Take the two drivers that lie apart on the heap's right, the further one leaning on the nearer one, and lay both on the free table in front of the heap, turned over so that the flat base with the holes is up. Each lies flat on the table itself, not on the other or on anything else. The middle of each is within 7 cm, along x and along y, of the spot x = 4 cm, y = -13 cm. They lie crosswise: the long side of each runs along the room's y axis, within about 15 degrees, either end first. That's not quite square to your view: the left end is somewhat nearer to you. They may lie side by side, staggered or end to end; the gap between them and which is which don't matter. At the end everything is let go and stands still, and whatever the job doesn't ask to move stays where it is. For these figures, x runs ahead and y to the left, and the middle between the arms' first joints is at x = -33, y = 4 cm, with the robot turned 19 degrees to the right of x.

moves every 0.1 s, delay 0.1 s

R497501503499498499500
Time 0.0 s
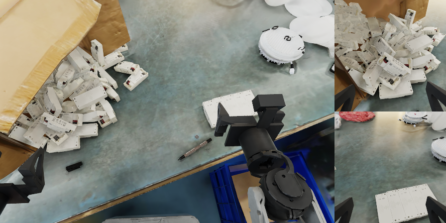C564 R546598301498534594600498503089e545589142 L423602274497539592600501503089e433574115

R492504506498497499500 L500503498
R485507513496493498493 L500503498
R478510518494490497493 L500503499
R471513527492486495491 L500502499
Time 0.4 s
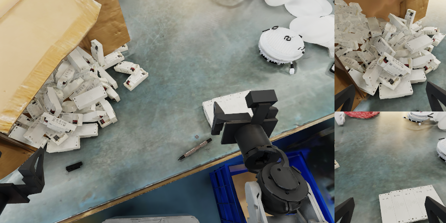C564 R540600305491539592599496511082e550591148 L423602274497539592600501503089e433574115

R467514532491483493500 L500502499
R460516539490480492493
R460516543489479491500
R457519545488478491494e536505581
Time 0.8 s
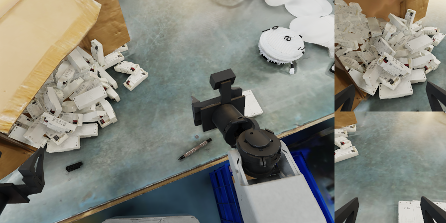C564 R525607316474552582593490535073e560594166 L423602274497539592600501503089e433574115

R452520548486476490500e535500593
R448523553485474489493e533493605
R444525558483471488495e530486618
R439528563482468487493e525477632
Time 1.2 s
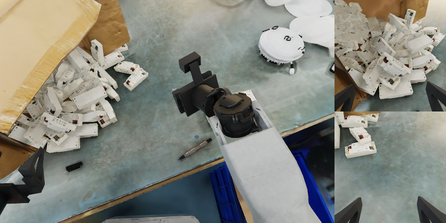C564 R511612326462562568583489555065e566595187 L423602274497539592600501503089e433574115

R434531568480465485500e517467646
R432532571478463484500e508458654
R431533574477462483500e497449661
R435532573478463482500e489444657
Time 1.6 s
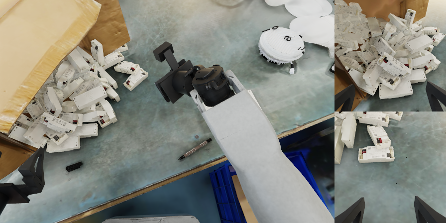C564 R498618334453570554570491571061e568592207 L423602274497539592600501503089e433574115

R440530572478464482500e481439654
R450526567480467483500e478440640
R458521562482471483500e476442626
R469515554485476485500e478448607
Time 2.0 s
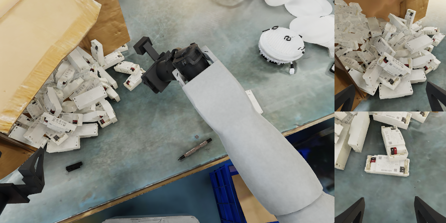C564 R487624342451578538556495583061e566587226 L423602274497539592600501503089e433574115

R476509546488481487500e480455589
R484504538491485490500e484462570
R492500530494490492500e488470552
R497497523497494494500e492479534
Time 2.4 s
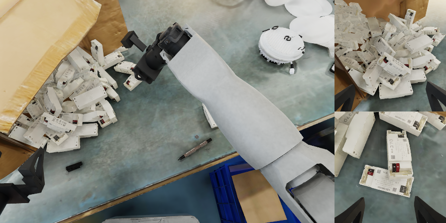C564 R482628349452584525544498590061e563580241 L423602274497539592600501503089e433574115

R499494514499498497500e495489517
R497496504
R497502498
R497504496
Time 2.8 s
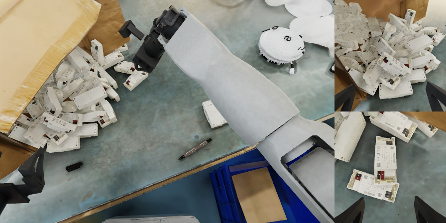C564 R482625355455586523541497591061e561575249 L423602274497539592600501503089e433574115

R497503497
R497502498
R498501499
hold
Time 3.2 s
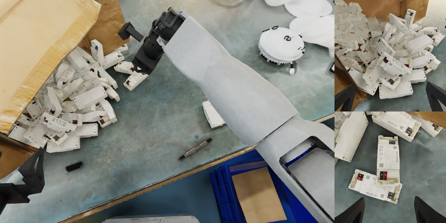C564 R481626354455586522541498591061e561575249 L423602274497539592600501503089e433574115

hold
hold
R496503502499500501500
R491507504498500501500
R481513509497501502500
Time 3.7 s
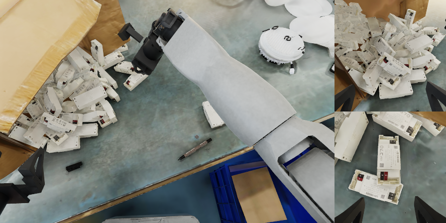C564 R481628354455587521541499591061e559575249 L423602274497539592600501503089e433574115

R472516512496502503500
R471515512496501503500
R475513509498500503500
R487508507
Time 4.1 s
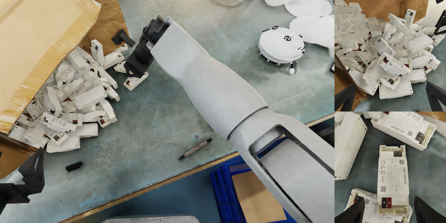C564 R470636356452586516541506591061e548574252 L423602274497539592600501503089e433574115

R495506505
R500503504500501500460
R500500504500501500460
R500498503501501500460
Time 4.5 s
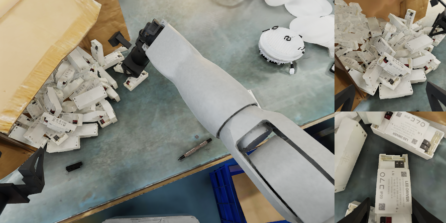C564 R469638357452586516542507591043e545574253 L423602274497539592600501503089e433574115

R500498502501500500464
R500499501500500500464
R500498502500500500464
hold
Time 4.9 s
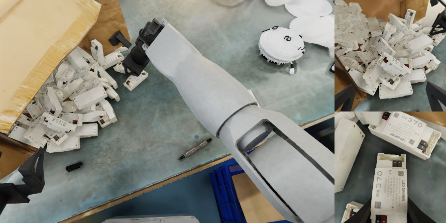C564 R469638358452586516542506590038e545574253 L423602274497539592600501503089e433574115

R499498501
R500498501
R502495500 L504500496500501499500
R504491499500500501490 L509501492501502497500
R509482494500501505490 L519501483502504493500
R517478491500502507490 L528500475503507490500
R526475483499503513490 L536498475503509486500e492479478
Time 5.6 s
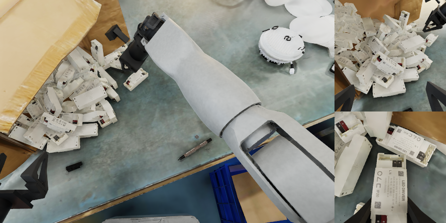C564 R469628357446582518542508591038e549575251 L430602269505535593600493497089e433571111

R529477474497504517490 L539497480504511484500e489483484
R529478465497504523490 L543491492506514482500
R527480460497505526490 L542488503507514481500
R524479455497505530490e520528438 L542487510507514479500
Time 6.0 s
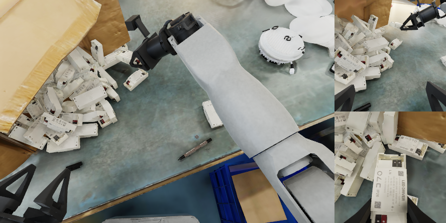C564 R478618350429568519543521588038e559581240 L445599264526526593594472482089e432567107

R524476452497505532490e514527434 L544485514507514479500
R525473450497505534490e508526431 L542484516507514479495
R526470449497506536490e503524430 L543484517508514479495
R521480461497504526490e501517446 L524491512505508488500
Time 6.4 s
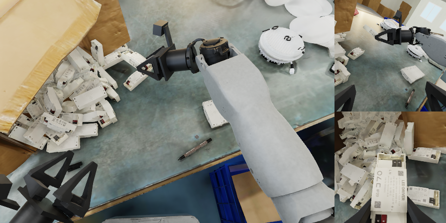C564 R486607336409536522536541584038e564590220 L465592270552501585572446457085e430574116

R521479459497505528490e496515445 L523492517505508488492
R519476458497505529490 L531488521506511483492e500525536
R517475456497505531490 L537489529506513481487e504530548
R508487470498502519490 L523489525506508488492
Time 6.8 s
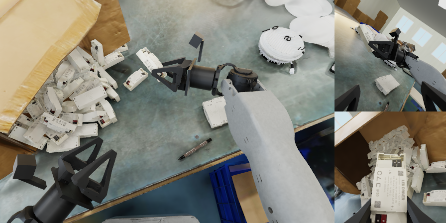C564 R495597325404504527525554580038e563594203 L475590275561486578556437446074e430581125

R508488470498503519490 L523489528506509487500
R514476468499504524490 L531489532506512482492
R522466462499505531490 L541490540506515479492e520527566
R516480462497504527490 L541482543508514479495e522525570
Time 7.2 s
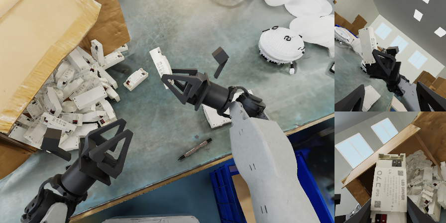C564 R504585312411470533508562578038e555597186 L486587286567466566532433433060e433590144

R512484466497504524490 L537481541508513479500e520520569
R507486476498503517490 L530486532506510484500e515514555
R505490484499501511490 L522492525504507489500e509509542
R503494493500500505490 L510494514502503495500
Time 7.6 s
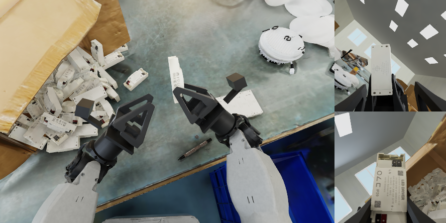C564 R506581302422450538494565575038e547597174 L497582298566447553508434425060e437596161

R503497497 L501497505
hold
hold
hold
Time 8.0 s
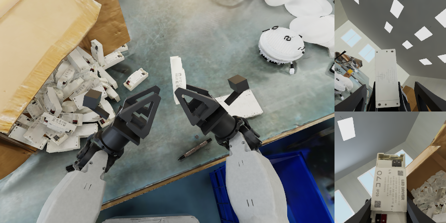C564 R507580301423448537493565576037e546597173 L498581299566446552506435424060e438597167

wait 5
L504496504
L507492509499501501500
L515484518498502502494
L522478525498503502494
L523474525e501503531
L522476520501502501500e499503528
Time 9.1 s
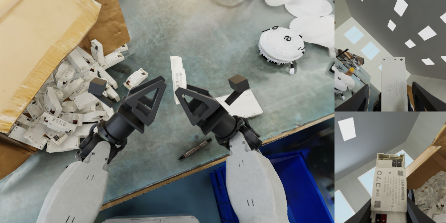C564 R507580301423448537493565576037e546597173 L504575307568449553506433426054e439597172

L514486512
L505494508
L503499503499500501460
L504501502499500501460e492501504
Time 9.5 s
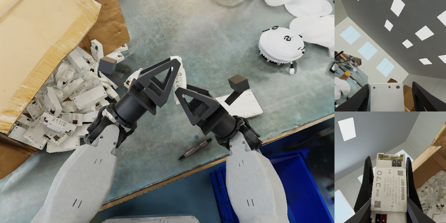C564 R507580301423448537493565576037e546597173 L507570310568448551506434425047e439598178

L503500501500501501460e491501505
L502501500500501501464
L501502500500501501464
L501501500500500501464
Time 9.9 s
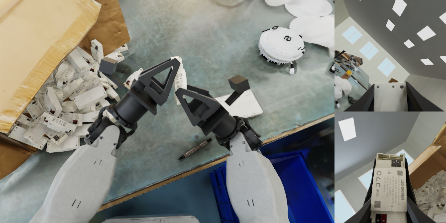C564 R507580301423448537493565575037e546597173 L507570310568448552506433426036e438598178

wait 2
R500501500500501500524
R500501500500501500524
R501501499500500500523
R501501499499499500506
R505504498 L500504498500501502490e488500503
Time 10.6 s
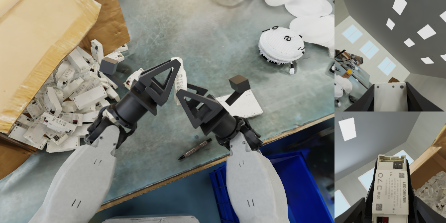C564 R507580301423448537493565576059e546597173 L507571310569449552507433426036e437598178

R509507496500500499500 L500509497500502506490e482500504
R517511499503498496500 L498521494502503515490
R521515502505495493500 L496528494503503521490
R524514513508492486500 L495537490504505526490
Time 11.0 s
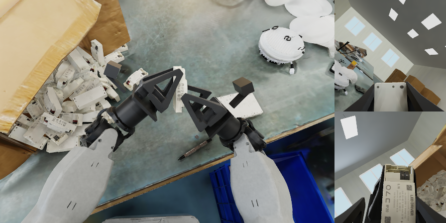C564 R511584300420450533493563577060e553597177 L509579308579462549515435425036e428598179

R524506523513489482500 L495541488504506530490
R522503533516487479500 L496543487504507532490
R520502537517486478500 L495541488504507531490
R512508538518485477500e552475575 L495540489505507530490
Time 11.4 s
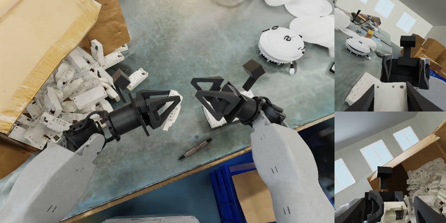C564 R519586308407466511493549587060e569594194 L508597302591499540534449421036e412596183

R507511540519483475500e548469579 L495540488505507530490
R498518542520482473500e539465584 L495539491504507531490
R494523546523481470500e529460590 L494537494504507531490
R487528549525479468500e519456595 L495533501505507530490
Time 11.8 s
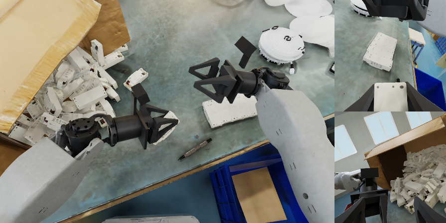C564 R516591317401485492488535593060e578587214 L508616297587538531544469416036e401593190

R482532552527477465500e510452599 L495531505505507530490e492493532
R478536556528475463500e500448602 L496530508505506529490e498494535
R477539560530474460500e491443605 L496529510505506527490
R475542564533472458500e482438607 L498525508503505521490
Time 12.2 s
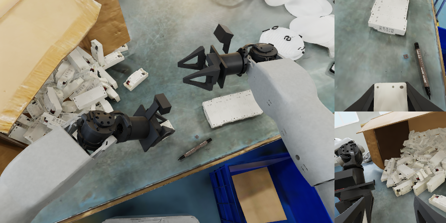C564 R509598325403508477480522595060e579580231 L507630297567569526543492410036e397590201

R475544567534470456500e472434608 L497520510503503515490
R473545571536468454500e461431607 L498513509502501508490
R471546574538466452500e448428606 L500509505501501503490
R467546575539465450500e438428602 L502503501
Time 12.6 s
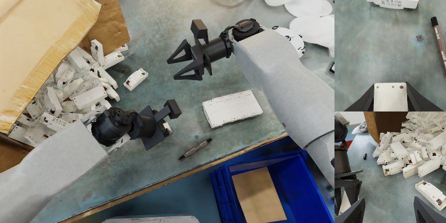C564 R503608334412535467469511594060e575571248 L504637299557578526542500409036e397589208

R466546576540463448500e428428596 L502501500
R465545573542463447500e424431586 L502498501
R463543569542462447500e420436576 L502498501
R463537562540463450500e422444563 L502498502
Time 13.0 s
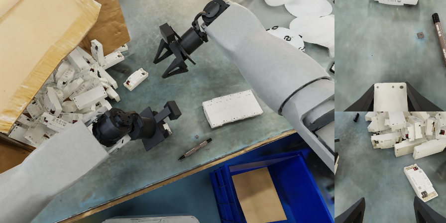C564 R495621343435567463452502587060e562561263 L504638299557578525541500409036e397589208

R463530554537465454500e424452550 L502498501
R468518545530472464500e437462537 L502498501
R473506533522479475500e451473524 L502499501
R480495519511490489500e473486512
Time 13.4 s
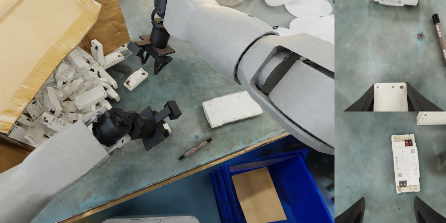C564 R487631354476594475429501570060e548552273 L505637299557578526541500409036e397589208

R491494507502498499500
R509503502
R511505500
R503502500
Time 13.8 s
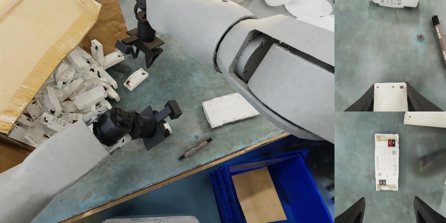C564 R483629358481596480425500567060e541549276 L505637299557578526541500409036e398589208

hold
hold
L500502500
L500505499
L500507500
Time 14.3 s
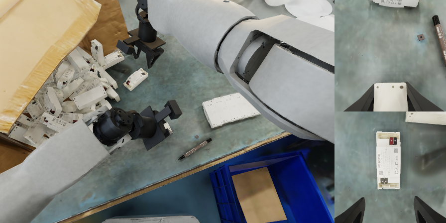C564 R483629358481596480425500567060e541549276 L505638299557578526541500409036e398589208

L500508499
L501509498
L501508498
L500508498
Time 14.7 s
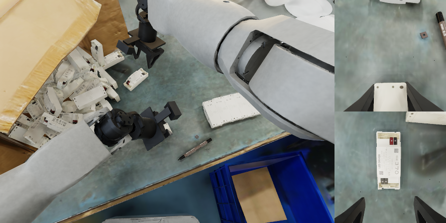C564 R483629358481596479425500567060e541549276 L505640300557578526541500409036e398589208

L500508498
L500508499
L500509499
L500500500
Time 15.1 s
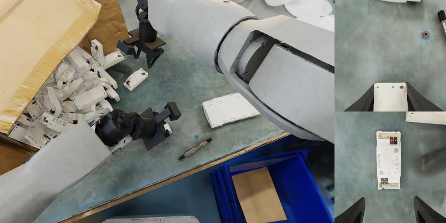C564 R483629358481596479425500567060e541549276 L505641300558577526541500409036e399589208

L500500500500500500490
hold
L499502498
R498504497 L500502498500500500520
R496509495 L499502499500500500520
R492519491 L499500499500500500519
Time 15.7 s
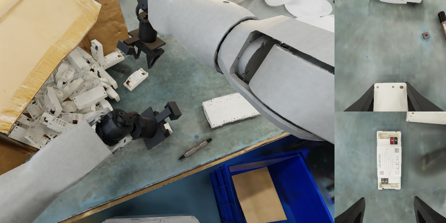C564 R483630357482596479425500567060e541550275 L506641300558577526541500409051e399589208

R489526488
R487526486 L498495499
R487522487 L497490498500500498500
R490512493 L494480497501500496500
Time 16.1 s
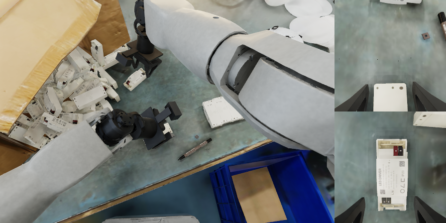C564 R480640353482596479426500567060e538552273 L506640300559576526540500408054e398589208

R494507497 L490474496502500495500
R496503499501500501460 L488478497502500497500
R497501500501500501460 L491485497
R498499500501500500460 L496493497
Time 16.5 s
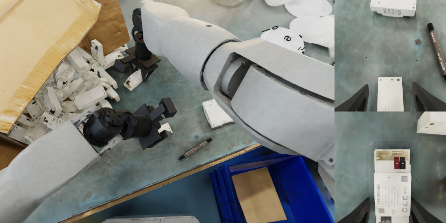C564 R478642352481596479425500567042e537554272 L503632299562573528541501409054e394588206

R499499501500500500465 L499497497
R500499501500500500465
R500499501500500500465
hold
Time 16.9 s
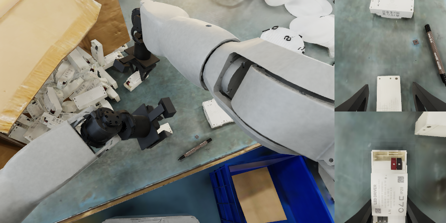C564 R478642352481596479425500567037e537554272 L503631298562573528540501408054e393588205

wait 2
R500495501500500501490 L500498500499499497500
R501491501499501501490 L500496500499499494500
R503481500496504503490 L500491498499498489500
R508474499494506505490 L500487496498498486500
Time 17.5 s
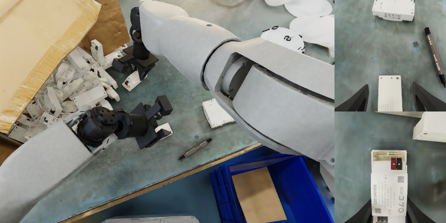C564 R477639350479595477426500567037e540554272 L503628299568568529542496409054e393588202

R513468494491510509490 L499484494497497482500
R518468487488513512490 L499483494497496480500
R522471478485515514490 L499482493497496478500
R525479470482516515490 L500483491497496478500
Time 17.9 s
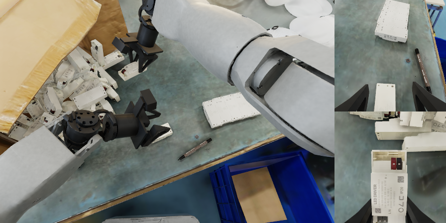C564 R480622347459585468438500578037e552555270 L501620298582548531543482412054e393590194

R525482466481517515490 L500482492497496479500
R523481465481517516490 L501481494496496479500
R520478465481517516490 L502480494496496478500
R521478466482517516490e549514464 L501480495497495477500
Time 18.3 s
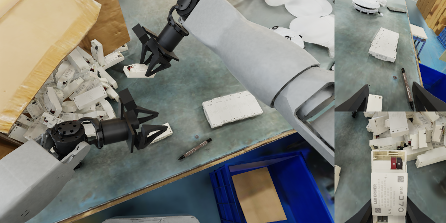C564 R486614337436566461455510589037e567562261 L500612296591526533540468414054e394591185

R521478465482516516490e548512461 L501482495497495478500
R523477467481517516490 L501483494496496478500
R523477467481518516490 L501479496497496478500
R520479465481517516490 L500478499497495478500
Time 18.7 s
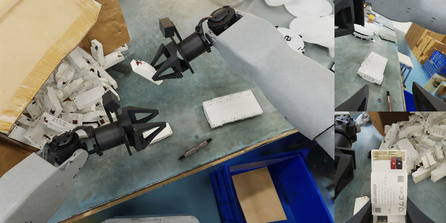C564 R494601324413536466475527593037e585568245 L500602294592494538531452418054e402593177

R518477461480517517490e534516441 L500476502497495478500
R517478463481516516490e530514442 L501475504496495478500
R514484470485512512490e522510453 L501484503498497487500
R515485474486512511490e518509454 L501483504498497487505
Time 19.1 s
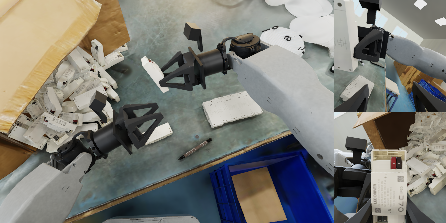C564 R498593315404514476484541590037e594573230 L499594295586473544522442421054e409595173

R512490479489509509490 L500488504499498491505
R509490479490508509490 L498483507498496486500
R507491482491508508490 L501488504499498491500
R508486480491508509490 L502485504499498489500
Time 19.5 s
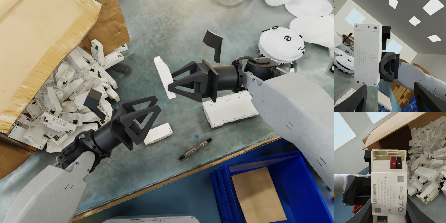C564 R503586308400497491491554584037e600576214 L498586297578459547514438423058e415596171

R507493485492505505490 L501492503500499494500e516502496
R508492483491506507490 L499487505498497490500e522502495
R506492489494505505490 L500492503498498493500
R505491488495505506490 L503492501499499493500
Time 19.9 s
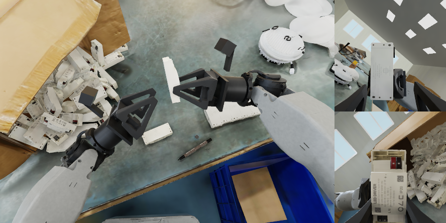C564 R506581303401487501493562578037e602577204 L496582299572451550509436424058e421597170

R503497489495504504490 L503494501500499495500
R502496493497502503490 L501496502500499496500
R501499496 L502499500
hold
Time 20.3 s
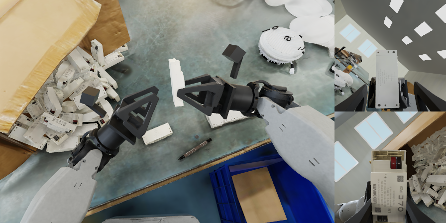C564 R507582300401485505494566575037e602578198 L497581299570448549506436424058e424597170

R501498500
hold
hold
hold
hold
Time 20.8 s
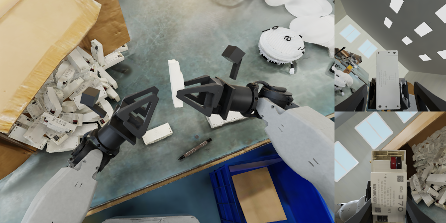C564 R507581300401485505493565575037e602578198 L497581299569448550506435424058e425597171

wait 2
L504496504
L507493509
L515486517499500500495
L521480523499500500495
L522477521
L519480517
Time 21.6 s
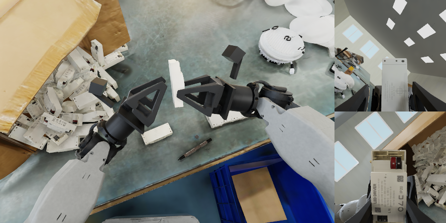C564 R507581300401485505493565575037e602578198 L503576306568448551506434425054e428598175

L512488511
L508493506
L505498503499500501460
L504499501499500501460
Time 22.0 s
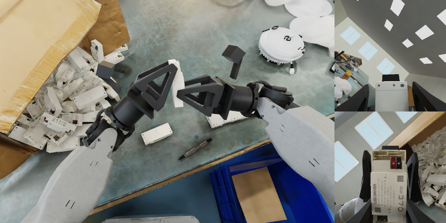C564 R507581300401485505494565575037e603578198 L506572309568448551506435425040e431598179

L503499500500501501460
L502501500500501501464
L502501500500500501464
L502501499500500501464
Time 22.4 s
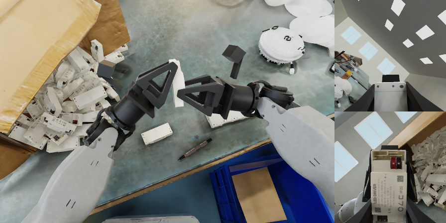C564 R507581300401485505494565575037e603578198 L506571309568448551507435425036e432598179

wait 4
R500500500500500500525
R500500500500500500525
R501500500500500500523
R502503502500501499506 L497497501
R507503502 L497502498500501502490
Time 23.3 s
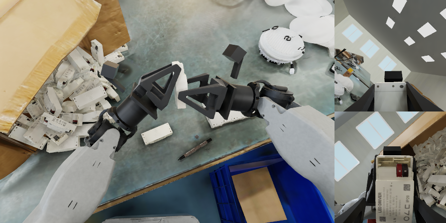C564 R507581300401484504493565576059e603577198 L508573309570450551508434425036e431598179

R511503500 L497507494501502505490
R523506499 L497520486502503513490
R533507500 L496530480502504521490
R537510499 L495540472502505527490
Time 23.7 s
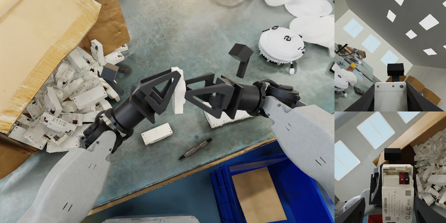C564 R514581300401484503492564576060e606575197 L508578305578460548515437424036e424597178

R537509498 L493546469503506530490
R527508498 L492546467504507531490
R519507499 L492545468504507531490
R509504500 L492543469504507531490
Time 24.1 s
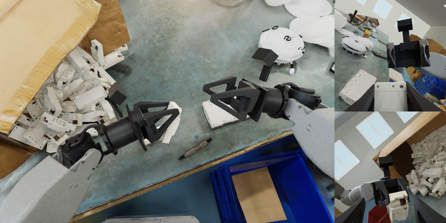C564 R525583300401485504493565576060e610572196 L507597293592497540533450420036e407595175

R503502500 L493543468504507530490e467489497
R501502500 L493541473504506530490e473491502
R501502500 L493540478503506530490
R501502500 L496537485503507530490
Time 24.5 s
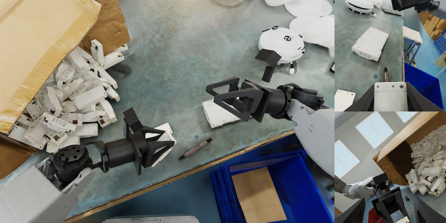C564 R525583300401485504493565576060e611571196 L506617280587536532544469416036e395591177

R502502500 L495532497505507530490
L493528509506506529490
L494527513505506528490
L497525511504504522490
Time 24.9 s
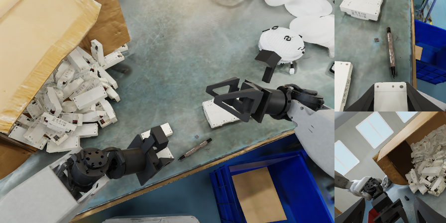C564 R525584299401485504493565576060e611571195 L505631278568568526543491410036e391590185

L497525510503503517490
L498519508502501509490
L500517504501501504490
L501510502
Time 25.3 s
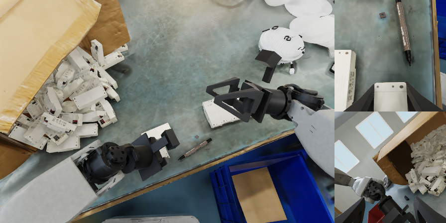C564 R525584299401485504493565576060e611571195 L503640280557578526542499409036e392590193

L501506501
L501503500
L501503501
L501503501
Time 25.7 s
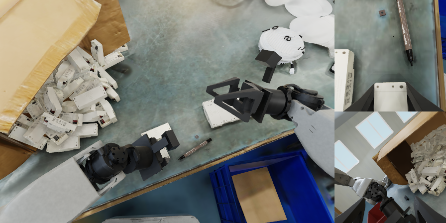C564 R525584299401485504493565576060e611571195 L503641281557578526541500409036e392590193

L501502501
L500503500
L500503500
L500502500
L500502501
L500502501500500500520
L500502500500500500520
L500502500500500500519
L501498500
L500493500
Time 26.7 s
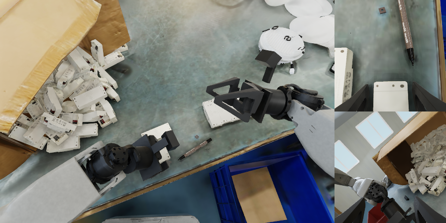C564 R525584299401485504493565576060e611571195 L503642280557578525541500409054e392590193

L498490499501500499500
L494481498501500497500
L491475496502500496500
L487474496502499496500
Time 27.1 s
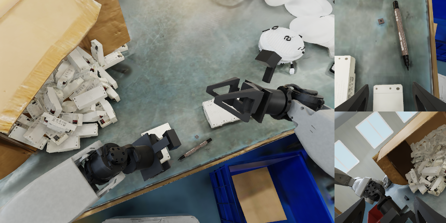C564 R525584299401485504493565576060e611571195 L503635280560575527541501409054e391589192

L487475495501500495500
L492481494500500496500
L493486497501500498500
L496494497
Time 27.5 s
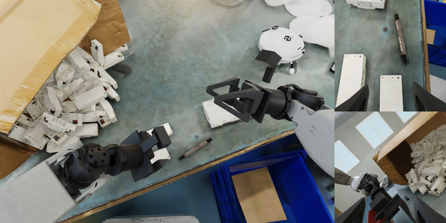C564 R525584299401485504493565576060e611571195 L500627279563572529542501409054e386587190

L498498497
L498500499
hold
hold
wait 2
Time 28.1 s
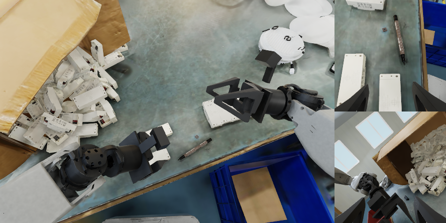C564 R525584299401485504493565576060e611571195 L500627279563572529541500409054e386587189

hold
hold
hold
hold
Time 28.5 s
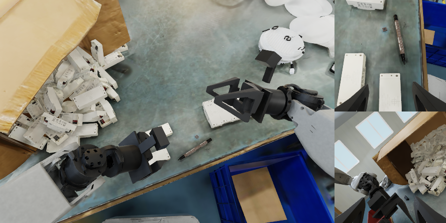C564 R525584299401485504493565576060e611571195 L499627278563572529541500409054e385587189

hold
hold
hold
hold
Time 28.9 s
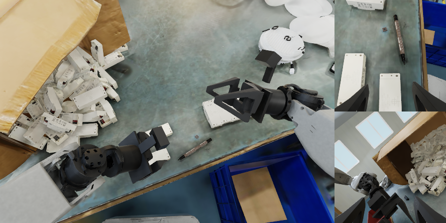C564 R525584299401485504493565576060e611571195 L499627278563572529541500409054e385587189

hold
hold
hold
hold
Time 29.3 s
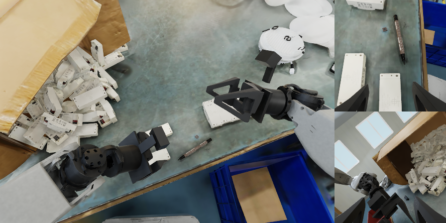C564 R525584299401485504493565576060e611571195 L499627278563572529541500409054e385587189

done
